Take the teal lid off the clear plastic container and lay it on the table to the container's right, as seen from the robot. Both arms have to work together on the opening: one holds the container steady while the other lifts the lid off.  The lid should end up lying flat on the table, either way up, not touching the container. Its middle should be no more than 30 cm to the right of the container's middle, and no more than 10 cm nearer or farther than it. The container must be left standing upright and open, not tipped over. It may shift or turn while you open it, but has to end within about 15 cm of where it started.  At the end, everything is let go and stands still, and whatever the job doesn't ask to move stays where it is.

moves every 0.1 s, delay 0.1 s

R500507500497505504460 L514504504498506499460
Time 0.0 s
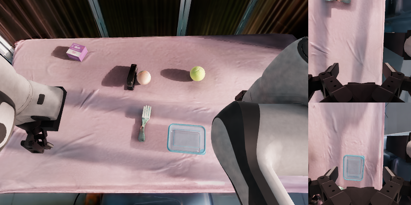C566 R553637290501600500497501400085e549553171 L430640291500600498497498400085e425552175

R500514500493510508460 L528508508497511497460
R500517500492511509460 L532509509496512497460
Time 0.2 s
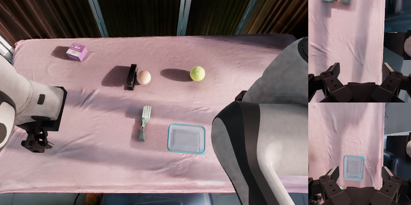C566 R553638290500600500494500400071e550552172 L432640292500600497494497400071e424552176

R501522500490513511460 L540513513495515495460
R500524501488515513466 L544515515494517494460
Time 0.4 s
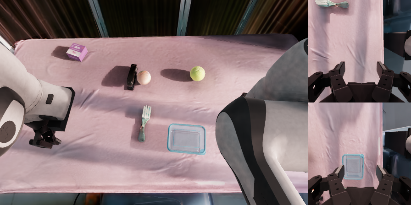C566 R553640290496600498490497400057e550552173 L435641292501600496489496401057e424551178

R499520502489514512476 L539513514495515495460
R500520503488515512485 L541514515494516495468
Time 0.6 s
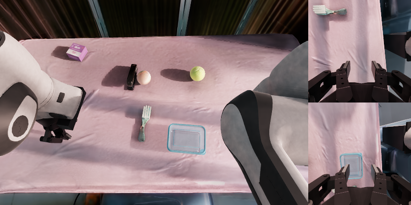C566 R553644289489599493483491402033e550550178 L442643294503600493480494402032e423549184

R499520504487515513495 L543515515494517494477
R499517503488513511500 L539513513495515494487
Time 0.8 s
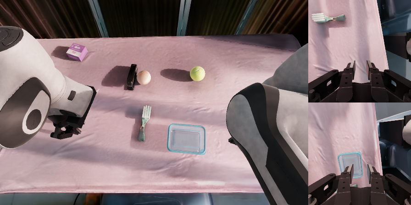C566 R553646290484598490479487403028e551549181 L446644296503600492474493404018e423548188

R499519503488514512500 L541514514494516494500
R499520502487515513500 L543515515494517494500
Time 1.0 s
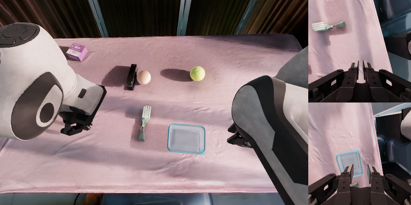C566 R553649290479597487473482405028e551547185 L451646297505599489467491406009e423546193

R499517501488514512500 L538513514495515495500
R499518501487514512500 L541515515494516495500
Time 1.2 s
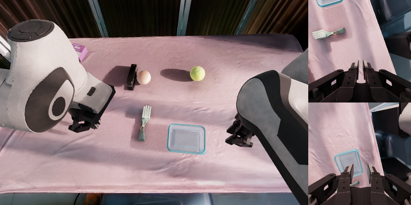C566 R553653290471594484467475409028e552546190 L458648299506599486458490410009e424545199

R499519502487515513500 L544517515494517494500
R498516502488513512500 L539515514494515494500
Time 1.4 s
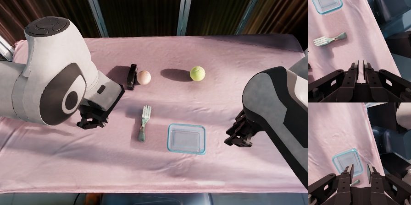C566 R553655290466593482464470412028e553545193 L462649301507598484453489413009e425545203

R499518502487514513500 L542517514494516494500
R499519502487515513500 L544518515494517494500
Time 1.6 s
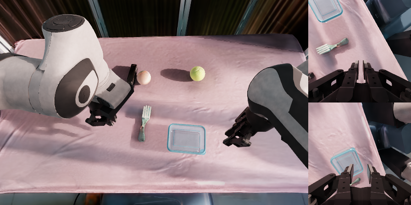C566 R553658290459589480459463417028e554545199 L468652303507598480444488418009e427544210

R499517503488513512500 L539516513495515495500
R499518503487513512500 L541517514494516495500
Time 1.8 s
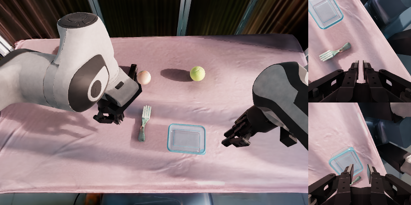C566 R553660290454586480457458420028e555544202 L472653304508597478439487421009e428544214

R499519503487514514500 L543518514494517494500
R499517503488513512500 L538516513494515494500
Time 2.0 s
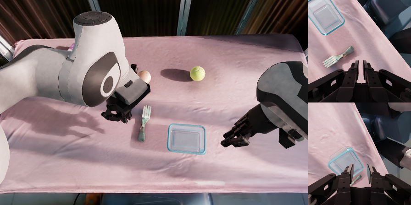C566 R553663290448583479454452425028e555544207 L478655306508597476433487426009e431545220

R500519503488514513500 L540518513493515494500
R500520503488514514500 L543519513492517494500
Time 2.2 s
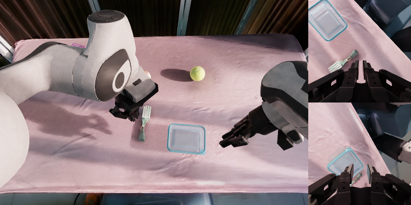C566 R553666290441578478451445432028e557545213 L484658308508596473427488433009e434546226

R499516503489512513500 L538517510493515495500
R500518504489513513500 L540518510492516495500
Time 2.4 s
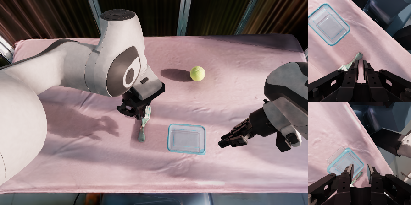C566 R553668290437575479450440437028e557545216 L488660310508596472423488438009e435547230

R500519504488513514500 L542519510492517495500
R500517504490512513500 L537516509492515495500
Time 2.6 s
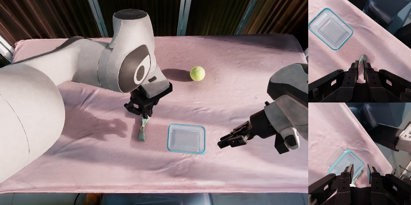C566 R552671290431569480449433445028e559546222 L494663311507595469417488446009e439550237

R501519504489512514500 L539518510492516495500
R501520504489513515500 L541520511491517494500
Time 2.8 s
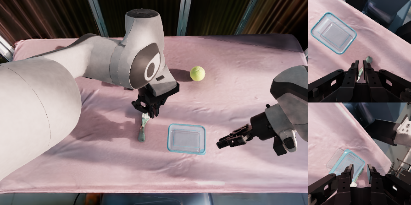C566 R552674290426565481449428452028e560547227 L499665313506594466413488452009e441552242

R501518505491512513500 L535518510492515495500
R501520505491512514500 L538521511492516495500
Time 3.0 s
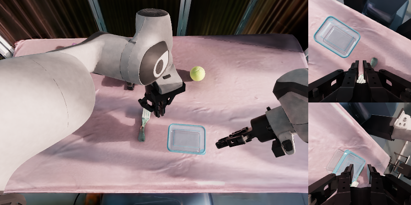C566 R552677290421560483450423459028e561549232 L505668314506593463409489459009e444555247

R501521505491513515500 L539523511492517495500
R501518504492511513500 L534520510493515496500
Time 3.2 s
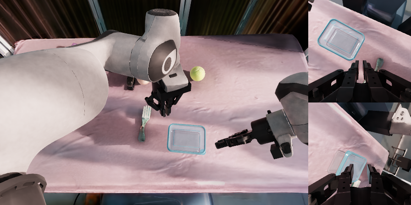C566 R552679290418556485452420464028e563550235 L508670315506592461407490464009e446557250

R502520504492512514500 L535523511493516496500
R501521504491514515500 L536525512493518496500
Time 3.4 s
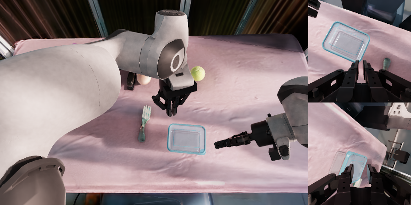C566 R552682290414550489454415473028e565553241 L515673317505590458404493472009e450562256

R501518505492512514500 L530523512494517497500
R502520504492512514500 L531525513494517497500
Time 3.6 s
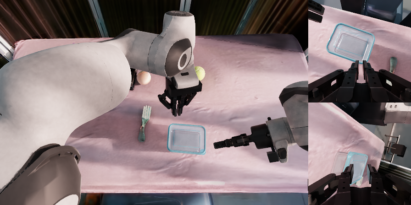C566 R552685290411544493458412480028e567555245 L520676318504589455402494480009e452567260

R502519505492512513500 L530526513494517497500
R502518505493512513500 L528525513494516498500
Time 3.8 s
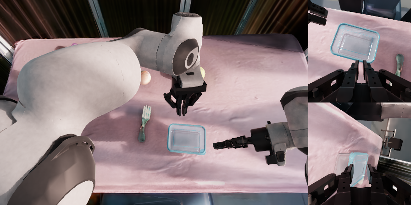C566 R552687290408540496461409486028e569558249 L524679319502588453401496487009e455572264

R502513505495509510500 L520519510495513499500
R501511505496508509500 L517518509496511499500
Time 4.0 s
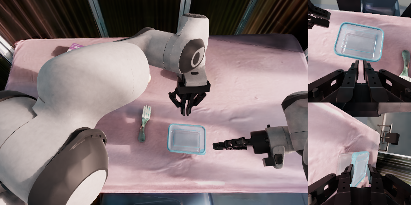C566 R552690290407536500464407491028e570560252 L528683320501587451400497493009e458576267

R501509505497507509500 L514515508497510499500
R500508505497507508500 L512514507497510499500
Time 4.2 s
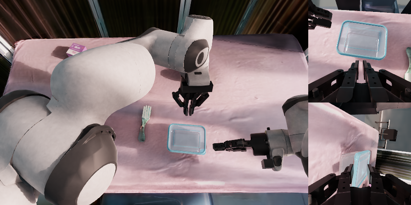C566 R552691290406533502467406494028e572562254 L530685321500586450400498497009e460580269

R500508505497506508500 L511513506497509499500
R500507505497505507500 L510512505497508499500
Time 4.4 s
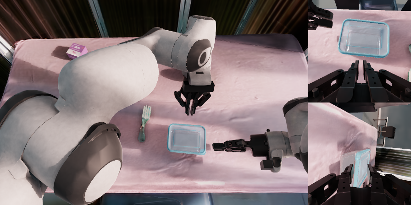C566 R552692290405531504468405497028e573564256 L532686322499586449400499500009e461583271

R500506505498505507500 L509511505498508499500
R500505505498505507500 L507510504498507500500
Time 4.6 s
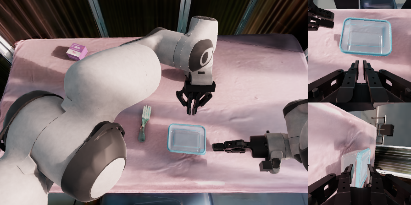C566 R552693290405530505470405498028e573565257 L533687322499586449400499502009e462585271

R500505505498505507500 L507510504498507500500
R500505505498504506500 L506509503498507500500
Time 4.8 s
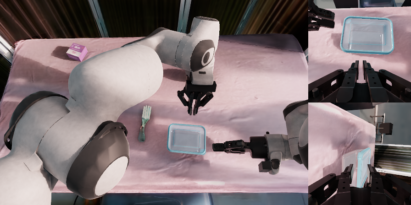C566 R553694291404529506471404500028e574566258 L534688323498586448400500504009e463587272

R500503505498503505500 L505508503498506500500
R500502505499503505500 L502506502498505500500
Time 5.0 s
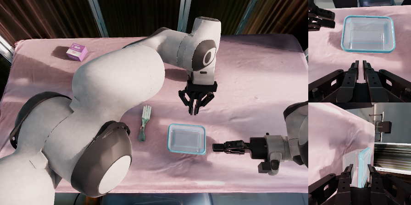C566 R553694291404528507472404501028e575566258 L535689323497585448400500506009e464589273

R499500505499502504500 L501504501499504501500
R499500505500502504500 L499503501499503501500
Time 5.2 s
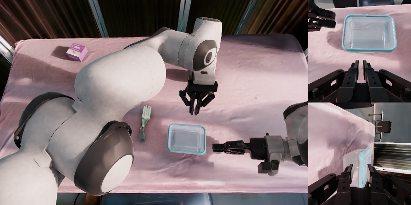C566 R553695291404527508473404501028e575567259 L535690324497585447400501506009e464590273

R499500505500502504500 L499503500499503501500
R500501504500502503500 L499503500499503501500
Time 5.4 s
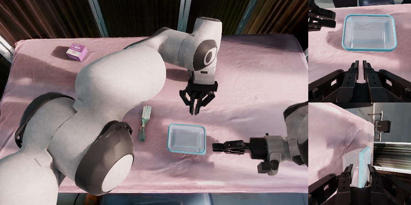C566 R552694291404526508474404501028e575567259 L535690324497585447400501507009e464591274

R500501502 L500503500499503501500
L500503500
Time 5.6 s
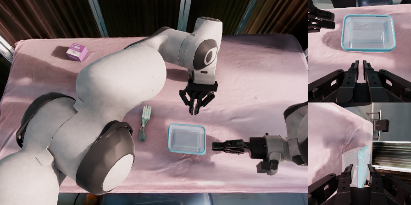C566 R552695292404525509475403502028e576568260 L535690324496585447400500508009e464591274

hold
hold
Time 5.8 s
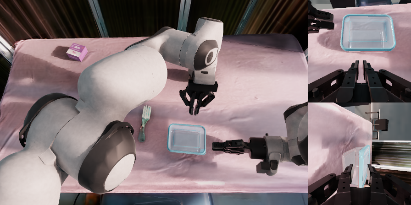C566 R552695292403524510476403502028e576569260 L535690324495584447400500509009e465592274

hold
hold
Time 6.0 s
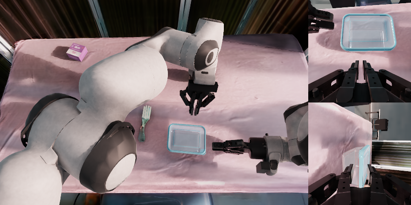C566 R552695292403524510476403502028e576569260 L535691324495584447400500510009e465593274

hold
hold
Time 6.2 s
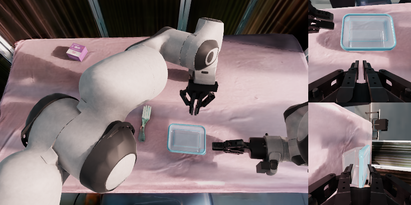C566 R552695292403524510476403502028e576569260 L535691324495584447400500510009e465593274

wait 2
R496500503 L500510497
R492501506 L501521495
R492502505 L501521496
R491502504 L501525493
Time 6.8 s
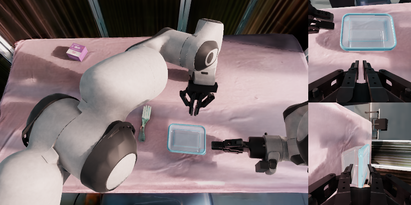C566 R551695293403523510477403502028e576569260 L535693323494584446400499510009e465594275

R490503503 L502525492
R490504502 L502524491
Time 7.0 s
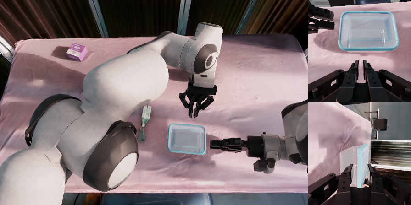C566 R550694294403523510477403501028e576569260 L535695322494584445400499510009e466595275

R492504501 L502518493
R492504499 L501514493
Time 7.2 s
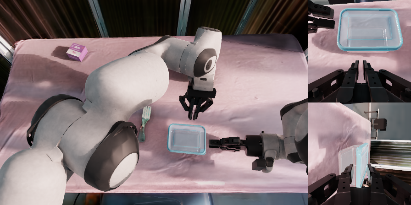C566 R549694294403522510478403501028e575569261 L535698321494583445401499510009e466596275

R493505498 L501511493
R493505498 L500510492
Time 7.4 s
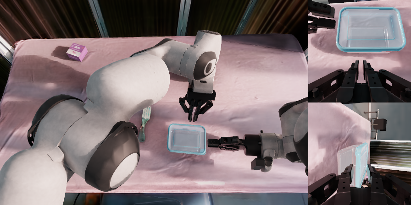C566 R548694295403522510478402501028e575569261 L535700320494583445401499510009e466596275

R493505498 L500510491
R493505497498500497500 L499509491
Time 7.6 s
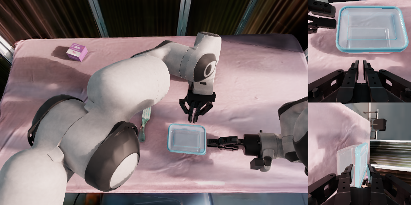C566 R548694295403522510478402501028e575569261 L535702319494583445401499510009e466596275

R493505497498500497500 L499508491
R493505497498500497500 L498506492
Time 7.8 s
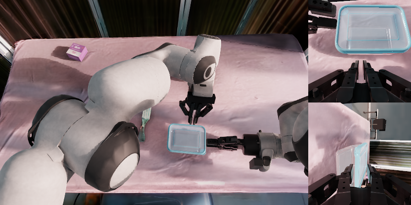C566 R547694295403521510479402501028e575569261 L536703318494583445401499510009e466596275

R494505497498500497500 L498503494
R496506497499500497500 L498501496
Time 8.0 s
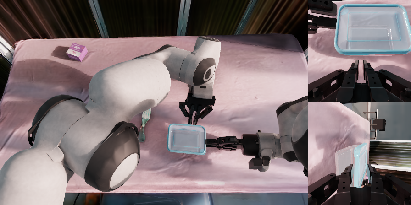C566 R546694295403521510479402501028e574569261 L536704317494583445401499510009e466596275

R497506497499500497500 L498499497
R497506497499500497500 L498498498
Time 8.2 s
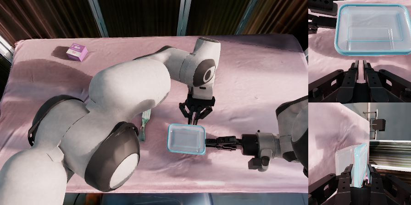C566 R546694295403521510479402501028e574569261 L536705317494583445401499510009e466596275

R497504498499500497500 L498498498
R498502499 L498498498
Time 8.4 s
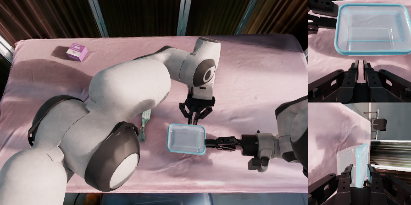C566 R546695294403522510478403502028e574569261 L536705317494583445401499510009e466596275

L498498497
L497498496
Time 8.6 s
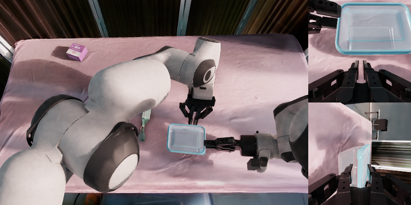C566 R545696294403524509476403502028e573569261 L536704317495584447400500510009e466594274

R501497500 L497500497
R501498500 L498501498
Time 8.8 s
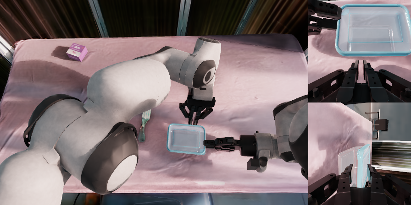C566 R545696294403524509476403502028e573568261 L536704316494585447401500510009e466593274

L498502500
L499501501
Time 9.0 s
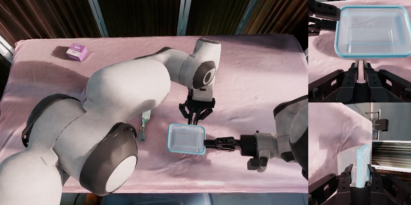C566 R545695294403524509476403501028e573568261 L535704316494585447401500510009e466592274

L500501502
L501500502
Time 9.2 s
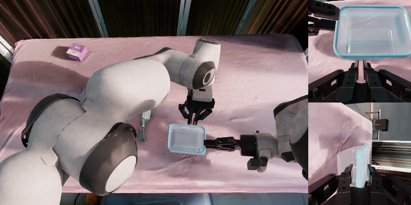C566 R545695294403524509476403501028e573568261 L535704316494585447401499510009e466592274

hold
L502500501
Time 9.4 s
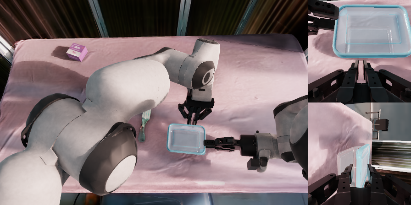C566 R545695294403524510476403502028e573568261 L535704316494585447400500510009e465592274

L502500501
L502500501
L502500501
L502500501
L502500500
L502500500
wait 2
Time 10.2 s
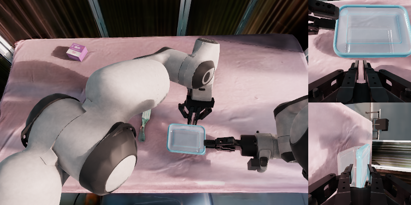C566 R545695294403524510476403502028e573568261 L535704316495585447400500510009e465592274

hold
hold
R500500500500500500472 L500502499
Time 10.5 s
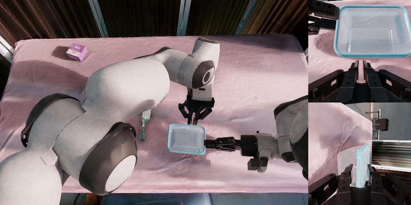C566 R545695294403524510476403502028e573568261 L535704316495585447400500509009e465592274

R500500500500500500472 L500502497
R500500500500500500476 L500502496
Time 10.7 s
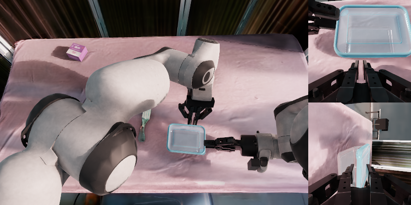C566 R545695294403524510476403502014e573568260 L535704316495585447400500509009e465592274

R500500500500500500485 L500502494
R500500502500500500488 L499502492
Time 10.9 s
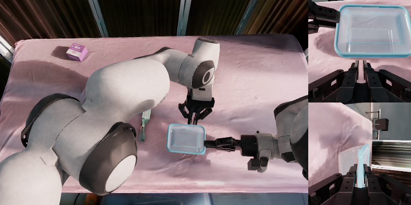C566 R545695294403524510476403502012e573568260 L535704316495585447400500509009e465592274

R500500503500500500488 L499502489
R501501511500500500488 L499502484
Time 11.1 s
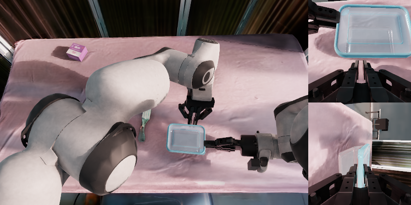C566 R545695294403524510476403502012e573568260 L535704316495584446400500509009e465592274

R501501518 L499502481
R502501526 L498502477
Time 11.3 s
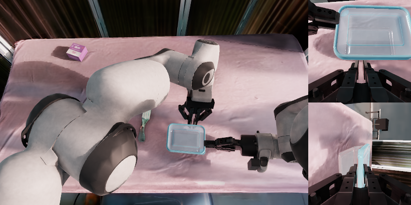C566 R546695295404525510476403502012e573568261 L535705314495584446400500509009e466592274

R501502531502500500490 L497501473
R501501533508499500490 L496501469
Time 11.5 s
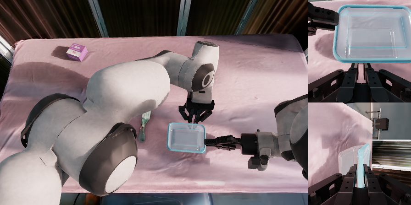C566 R546695296404525510475403503012e573568261 L536706315496585448400501509009e465591273

R500500534513500499490 L496503464
R500499532519500499490 L496505463497502501500
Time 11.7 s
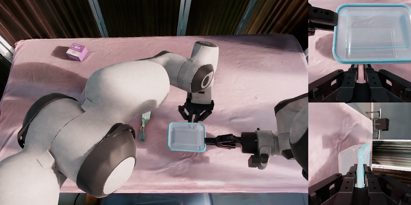C566 R546695297404525509475403502012e573568261 L535706315497586450400501508009e465590273

R500498531524500498490 L496507462496502502500
R501496529528501498490 L496506462495502502500
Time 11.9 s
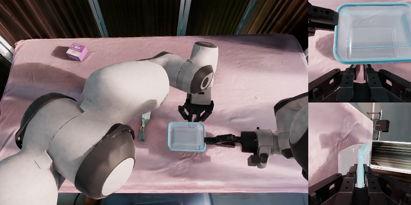C566 R546695297404525509475404493012e573568261 L536706316498587451400502508010e465590272

R501495527529503498490 L496505462494502502500
R500494520530503498490 L496504467494502502500
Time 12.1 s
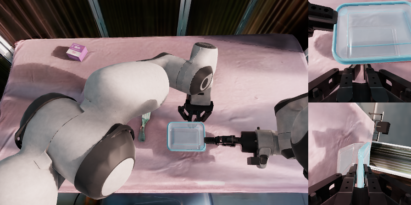C566 R546695298403524511475405483012e574568260 L535706316498587451400502507009e465589272

R500493514530504497490 L497504470494503502500
R500494505526504497490 L499501475494503502500
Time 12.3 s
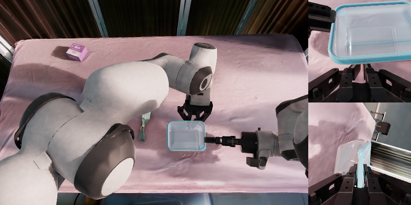C566 R546694298403522513475407474012e574568260 L535707315498587451400501507009e465589272

R499495499523504497490 L500499480494503502500
R499497495519503497490 L500498483495503502500
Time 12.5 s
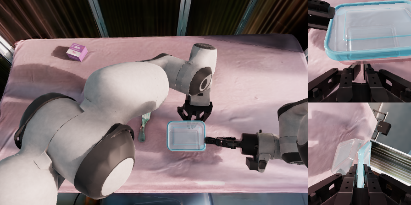C566 R546693297404521516474410464012e575567259 L535707315497587451400501507009e465589272

R499497491515503497490 L500497486495502502500
R499498490511502497490 L501496489495502501500
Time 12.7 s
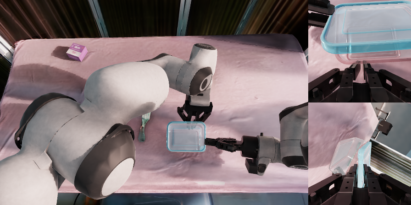C566 R546692296404520519474413457012e576566258 L534707314497587450400501508009e465589272

R499498488508502497490 L502495491496502501500
R498496489506501497490 L503495492497502501500
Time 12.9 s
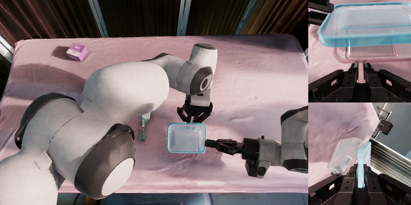C566 R546692294404519521473415454012e576566257 L534706313496586449400500508009e465589272

R498494490504501498490 L503495493
R498488492502500498490 L502496493
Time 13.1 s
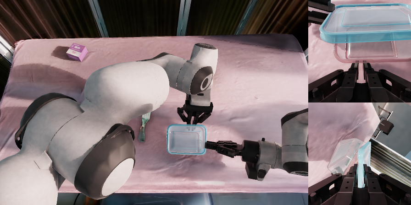C566 R545692293404520521472416453012e576565256 L534706313496585448400500509009e465589272

R498483493499500499490 L502497494
R499478496494500499490 L501496493
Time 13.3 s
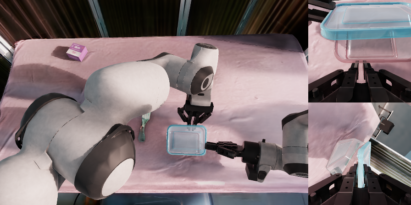C566 R545690292404520522472416454012e576564254 L534706313495585448400500509009e465589272

R499473497489499500490 L501496493
R499473499485498500490 L503492507
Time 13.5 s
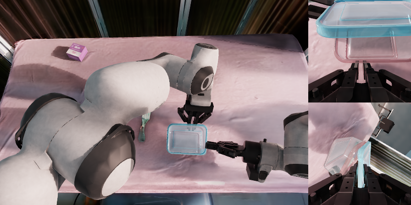C566 R545688292405520523472414457012e575562253 L534706313495585448400500509009e465589272

R499474499483497500490 L504487520
R498480499482497500490 L505477529
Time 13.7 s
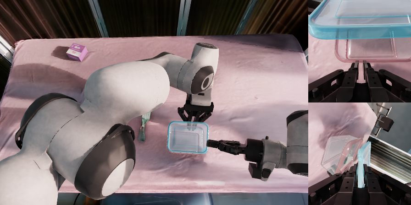C566 R546685293405521522472411463012e574560250 L535705313495585448400500509009e465590272

R497485498483497501490 L504471534
R497490497484497501490 L502469533
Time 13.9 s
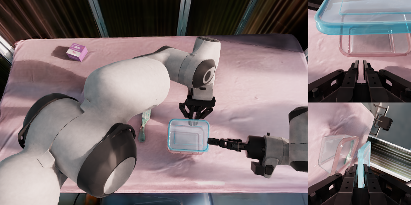C566 R546681294404522520473407474012e572558247 L536699318496585447400501509009e465592273

R498494496489497500490 L501478524
R499496497490496500490 L500481518
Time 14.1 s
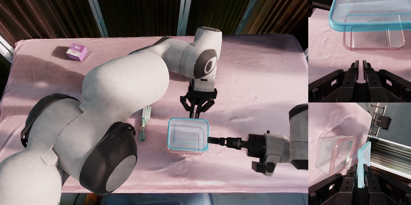C566 R545680294404522518474405480012e571557247 L537694323497585447400501509009e465593274

R500497497491496500490 L499484513
R500497498492496500490 L498485511
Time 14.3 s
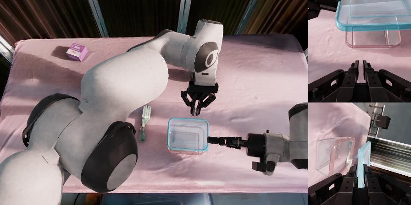C566 R545680294404523518474405483012e571557247 L537692324497585447400502509009e465594274

R500497498493496500490 L497486510
R500497498495496500490 L497488508
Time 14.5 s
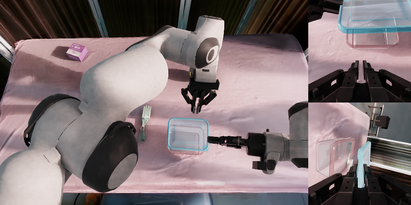C566 R545680295404523517475404487012e571557247 L537689325497585447400502509009e466594275

R500497497495496500490 L497490507
R500497497496496500490 L497492506
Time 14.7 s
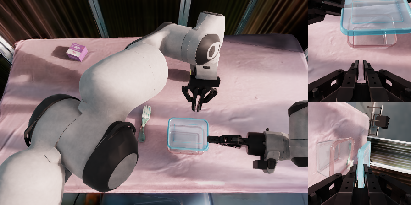C566 R545680295404523516475404489012e571557247 L537687326497585447400502509009e466594275

R500497497496496500490 L496493506
R500497497496496500490 L496493506
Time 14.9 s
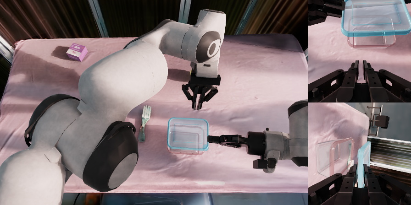C566 R546680295404523516475404492012e571557247 L537685327497585447400502509009e466595275

R500497497496496500490 L496493506
R500497497498496500490 L496496505
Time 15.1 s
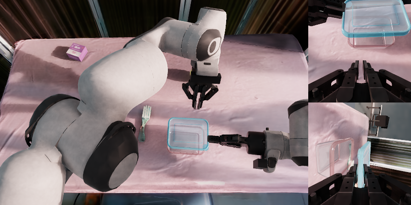C566 R546680295404524516475403493012e571557247 L537684328497585447400502509009e466595275

R500497496499496500490 L496499503
R500497496499496500490 L496501502
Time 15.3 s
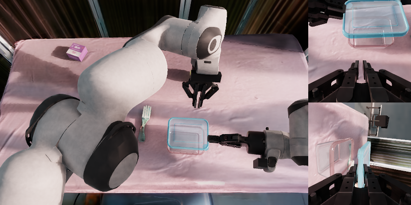C566 R546680295404524515475403494012e571557247 L537683328497585447400502509009e466595275

R499497496499496500490 L496502502
R499496497499496500490 L496502502
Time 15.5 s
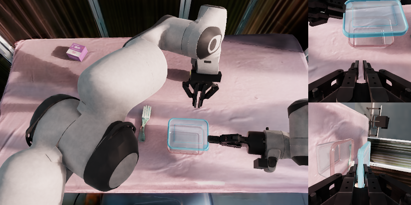C566 R546680295404524514475403494012e571557247 L537683328497585447400502509009e466595275

R499496499 L496501502
R499497499 L497501502
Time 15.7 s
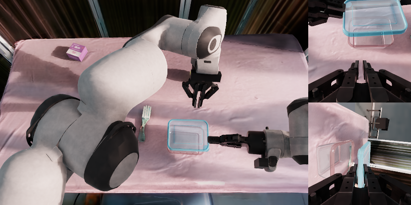C566 R546680294404525512475403494012e570557247 L537683328496584447400502510009e466596275

R500498500
hold
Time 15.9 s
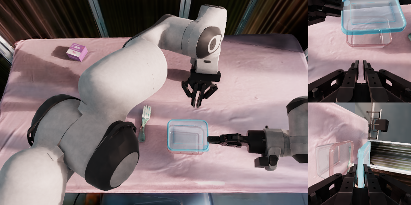C566 R545679294404524511475403494012e570557247 L536683329495585447401500510009e466596275

hold
hold
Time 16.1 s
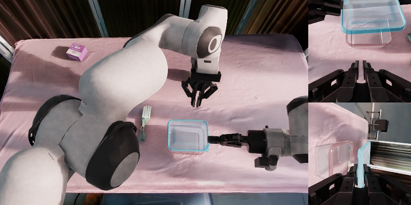C566 R545679294404524511475403494012e570557247 L536683329494585447401500510009e466597275

hold
hold
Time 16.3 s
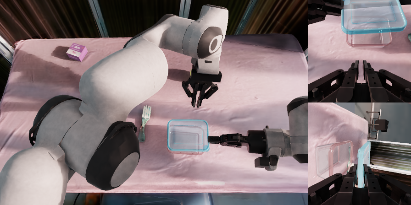C566 R545679294404524511475403494012e570557247 L537683329494585447400499510009e466597275

hold
hold
R515499499500501498490 L497497500500500499540
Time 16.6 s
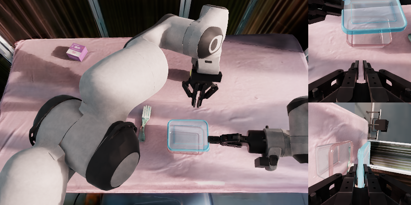C566 R545679294404524511475403494012e570557247 L537683329494585447400499510009e466597275

R530498498499501497490 L495494500500500499540
R540497498498501496490 L493492500500500499540
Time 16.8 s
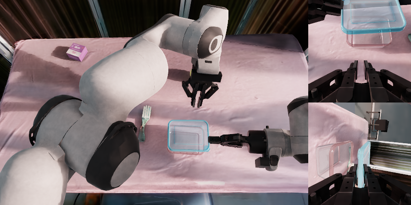C566 R548680294404526511474404494012e571557247 L537683329494585447400499510022e466597275

R548496500498501496490 L492489500500500499540
R550497501498501495490 L490486499500500499540
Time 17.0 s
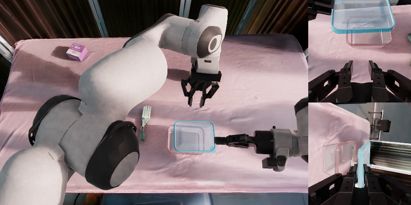C566 R553679293404527511472404495012e572557246 L536683329495585447400500509036e466597275

R547499502498501496490 L490484498500500500540
R546503504498500496490 L489483497499501500535
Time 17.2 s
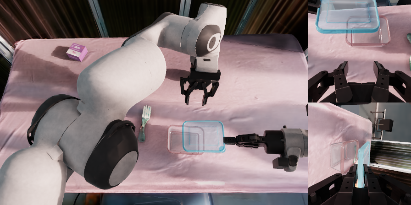C566 R560678293405530511469405496012e573557245 L536682330495585447400500509054e465596276

R546507506497500496490 L488483496499501500526
R544511506497500496490 L489485496500501500517
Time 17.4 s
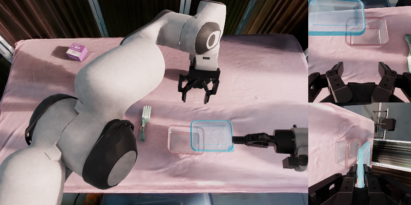C566 R569677294407534512466406497012e575557245 L534680330495585447400499509077e465595275

R545519507497499496490 L489485496500501499507
R544524508497499497490 L488485495
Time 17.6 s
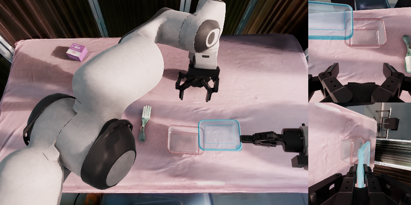C566 R575678295408537512463407499012e577558246 L534678331495585447400499509085e464594275

R542527508497499497490 L487485494
R538535509497499497490 L486485493
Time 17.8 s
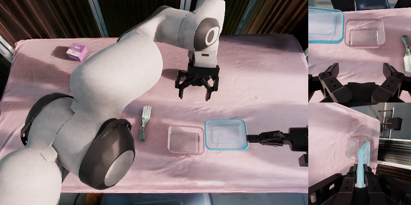C566 R582681296409540511460408500012e579561248 L533677331495585447400499508084e464593275

R533541508497499497490 L486485493
R529543508497499497490 L487486493
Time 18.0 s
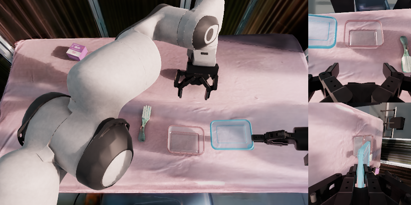C566 R586683296410541511459409501012e581563250 L532676331495585447400499508084e463593275

R521536506498499498490 L488489493
R515535506499499498490 L489490493
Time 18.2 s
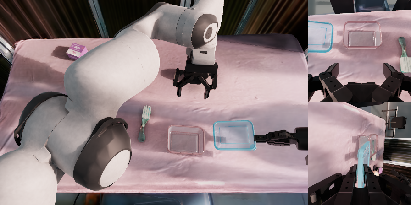C566 R590689297410543510458409504012e583567254 L531674331495585447400499508084e463591275

R510533505500499497490 L490491493
R508532506500499497490 L490491493
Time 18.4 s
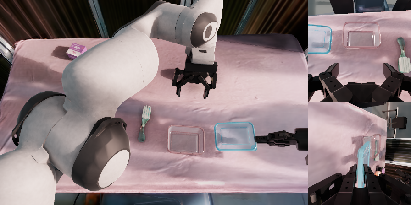C566 R591692297410543509457410505012e584569256 L531673331495585447400499508084e462591275

R506530506501499497490 L491491493
R505528507502499497490 L491492493
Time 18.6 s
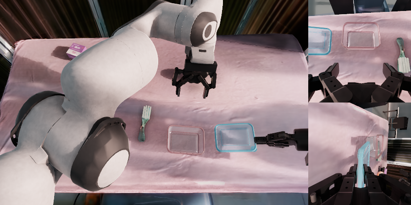C566 R592695297411544508456410506012e585571257 L530673331495585447400499508084e462590275

R505526507502500497490 L491492493
R504524507503500497490 L491493493
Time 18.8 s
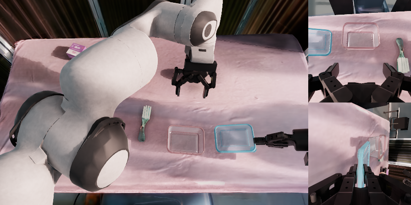C566 R592697297411545507456411507012e586572258 L530672331495585447400499508084e462590274

R504523507503500497490 L491493493
R504523507503500497490 L491493493
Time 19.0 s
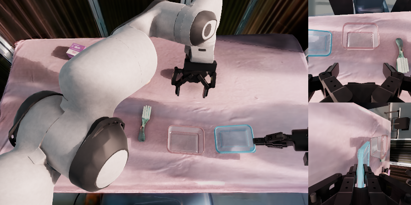C566 R592698297411545507455411507012e586573259 L530672331495585447400499508084e462590274

R504521507503500498490 L492493493
R503519507504500498490 L492494493
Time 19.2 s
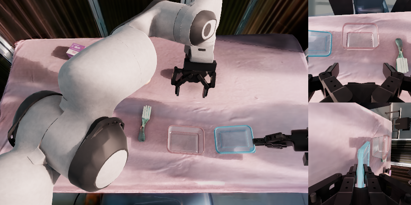C566 R593699297411546507455411507011e586574259 L530672331495585447400499508084e462589274

R503518507503501498490 L493494493
R503518507503501498490 L493495493
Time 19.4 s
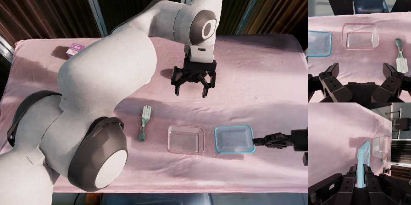C566 R593699297411546507455411506011e586574260 L530671331495585447400499508084e462589274

R503518507503501498490 L493495493
R503518507503501498490 L493496494
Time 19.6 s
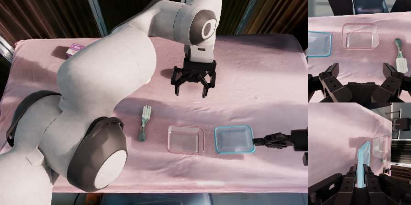C566 R593700297411546507455411506011e586574260 L529671331495585448400499509084e461588274

R503517507503501498490 L495499494
R502514506 L498502495
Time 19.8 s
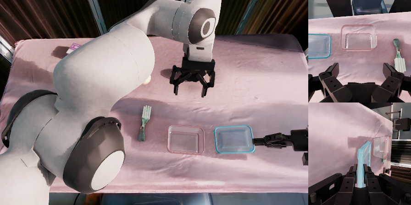C566 R593702297412546508454411505012e587575260 L528669331494585448401500510084e460587273

R501509504 L501505496
R500504503 L503505498
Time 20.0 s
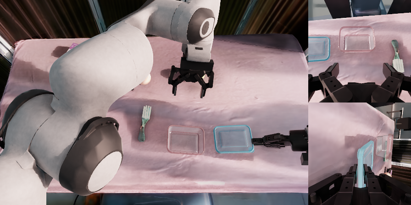C566 R593704298412547508454411504012e588576261 L527669330494585447401499511084e460586273

L504504500
R500497501 L504501501
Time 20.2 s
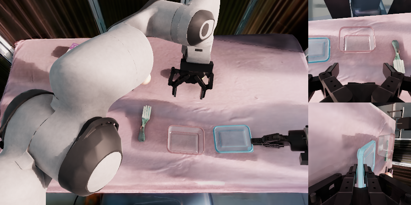C566 R593705299412547508453412504012e588577261 L527670329494585447401500510084e460585273

R500497500 L503499502
R500497500 L502499502
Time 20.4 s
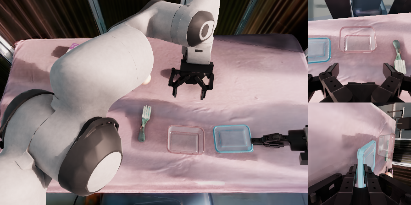C566 R593705299412547508453412504012e588577261 L527670329495585447401500510084e460585273

R500497500 L501499502
R500497500 L501499502
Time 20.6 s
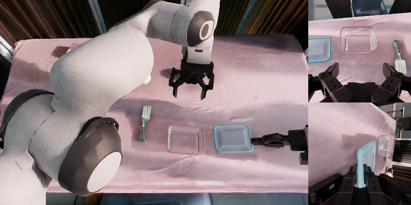C566 R593705299412547508453412504012e588577261 L528670329495585447400500510084e460585273

R500497500 L501499502
R500497500 L501499502
R500497500
R500497500
R500497499
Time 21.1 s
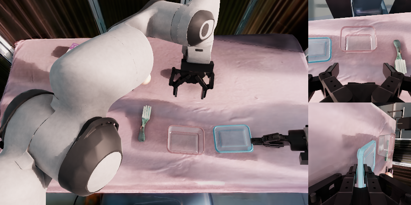C566 R594705299412547509453412504012e588577261 L528670329495585447400501510085e460585273

R499497499
R499497499
R498498498
R498498498
R498498498
R500498498499500501516
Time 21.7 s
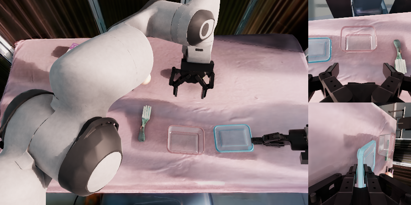C566 R594704299412548509453412503012e588576261 L528670330495585447400501510084e460585273

R503498497499500501516
R509496497499500501516
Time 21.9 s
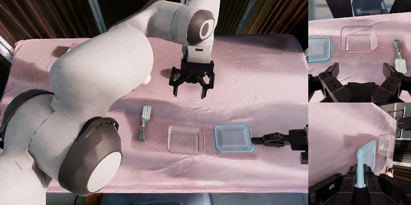C566 R594704299412548509453412504020e588576261 L528670330495585447400501510084e460586273

R515494496499500501507
R520480496
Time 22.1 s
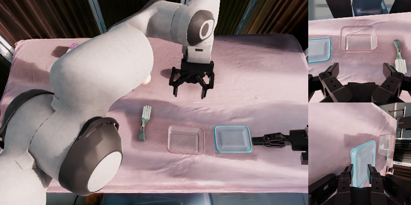C566 R595704299413548509452412504028e588576261 L528670330495585447400501510084e460586273

R522466497
R519453496499499503500
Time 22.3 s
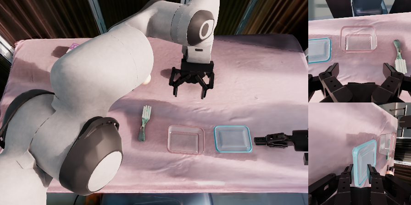C566 R597703299413549510451413504027e588576260 L528670330495585447400501510084e460586273

R515445495499498503500
R509450495499497502500
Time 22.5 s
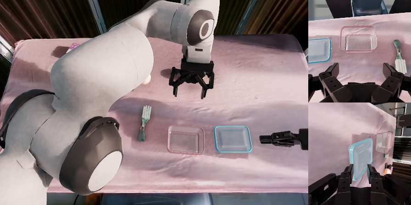C566 R600697299413548511452413504027e588573258 L528670330495585447400501510084e460586273

R505457494498497502500
R501472493498497502500
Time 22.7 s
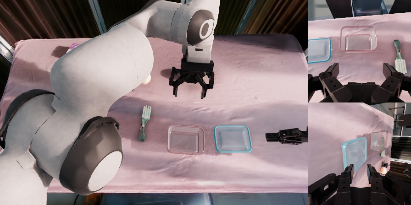C566 R602690300413549512451413504027e587570255 L528670330495585447400501510084e460586273

R498485492498497503500
R497493490497497503500
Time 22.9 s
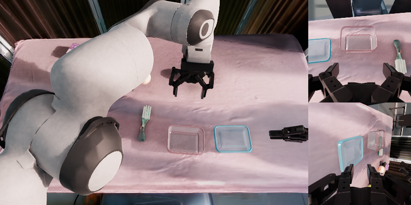C566 R603686300414549512451413503027e586568253 L528670330495585447400501510084e460586273

R497497489497497503500
R497497490497497503500
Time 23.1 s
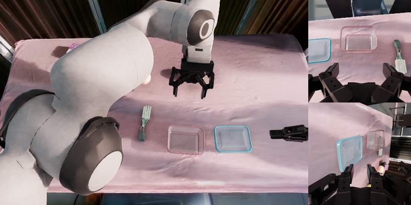C566 R603686300414549512451413504027e585568253 L528670330495585447400501510084e460586273

R498497491498497503500
R499497493498498503500
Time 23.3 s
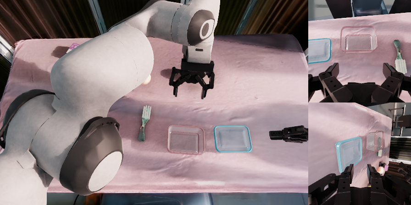C566 R602685299413548510452412504027e586568253 L528670329495585447400501510084e460586273

R501498496
R502499498
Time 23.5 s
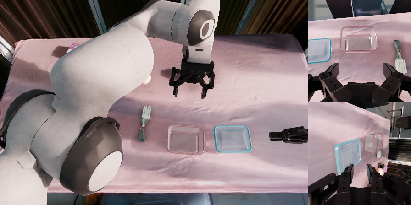C566 R602685298412547509453412504027e586568253 L528670329495585447400500510084e460586273

R502500500
R502501502
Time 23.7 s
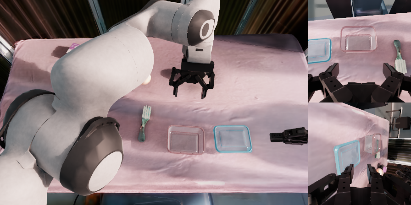C566 R602685297412547509454412505027e586568253 L528670329495585447400500510084e460586273

R501501503
R501501503
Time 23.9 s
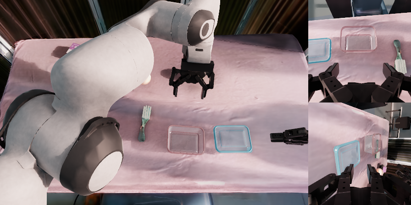C566 R602684297412547509454412505027e586568253 L528670329495585447400500510084e460586273

R501502502
R501502501
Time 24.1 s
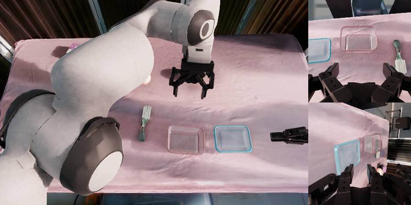C566 R602684298412547509453412505027e586568253 L528670329495585447400500510084e460586273

R500502500
hold
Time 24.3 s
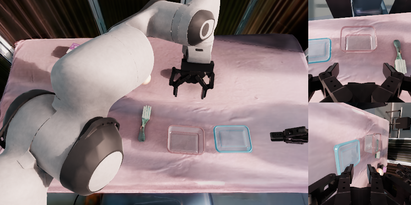C566 R602685298412547508454412505027e586568253 L528670329495585447400500510084e460586273

hold
hold
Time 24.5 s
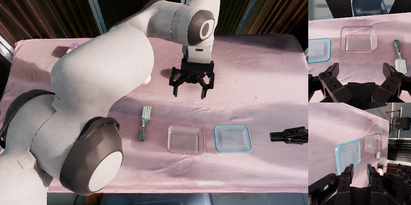C566 R602685298412547508454412505027e586568253 L528670329495585447400500510084e460586273

hold
hold
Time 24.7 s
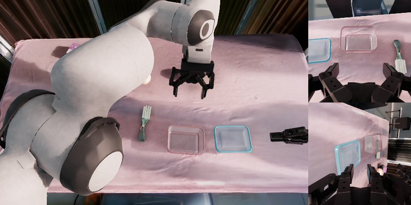C566 R602685298412547508454411505027e586568253 L528670329495585447400500510084e460586273

hold
hold
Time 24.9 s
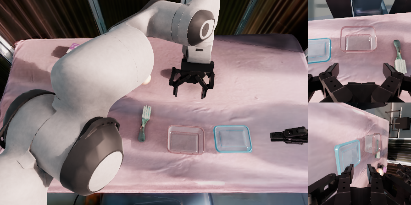C566 R602685298412547508454411505027e586568253 L528670329495585447400500510084e460586273

hold
hold
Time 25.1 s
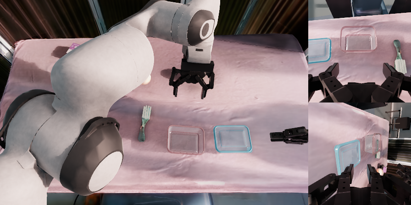C566 R602685298412547508454412505027e586568253 L528670329495585447400500510084e460586273

hold
hold
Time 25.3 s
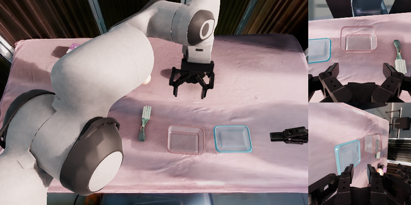C566 R602685298412547508454411505027e586568253 L528670329495585447400500510084e460586273

hold
hold
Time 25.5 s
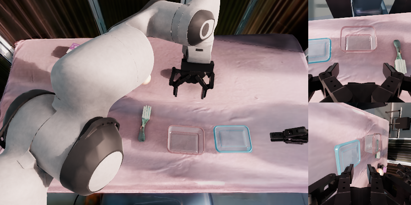C566 R602685298412547508454411505027e586568253 L528670329495585447400500510084e460586273

hold
hold
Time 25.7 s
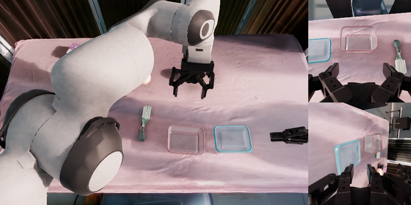C566 R602685298412547508454411505027e586568253 L528670329495585447400500510084e460586273

done
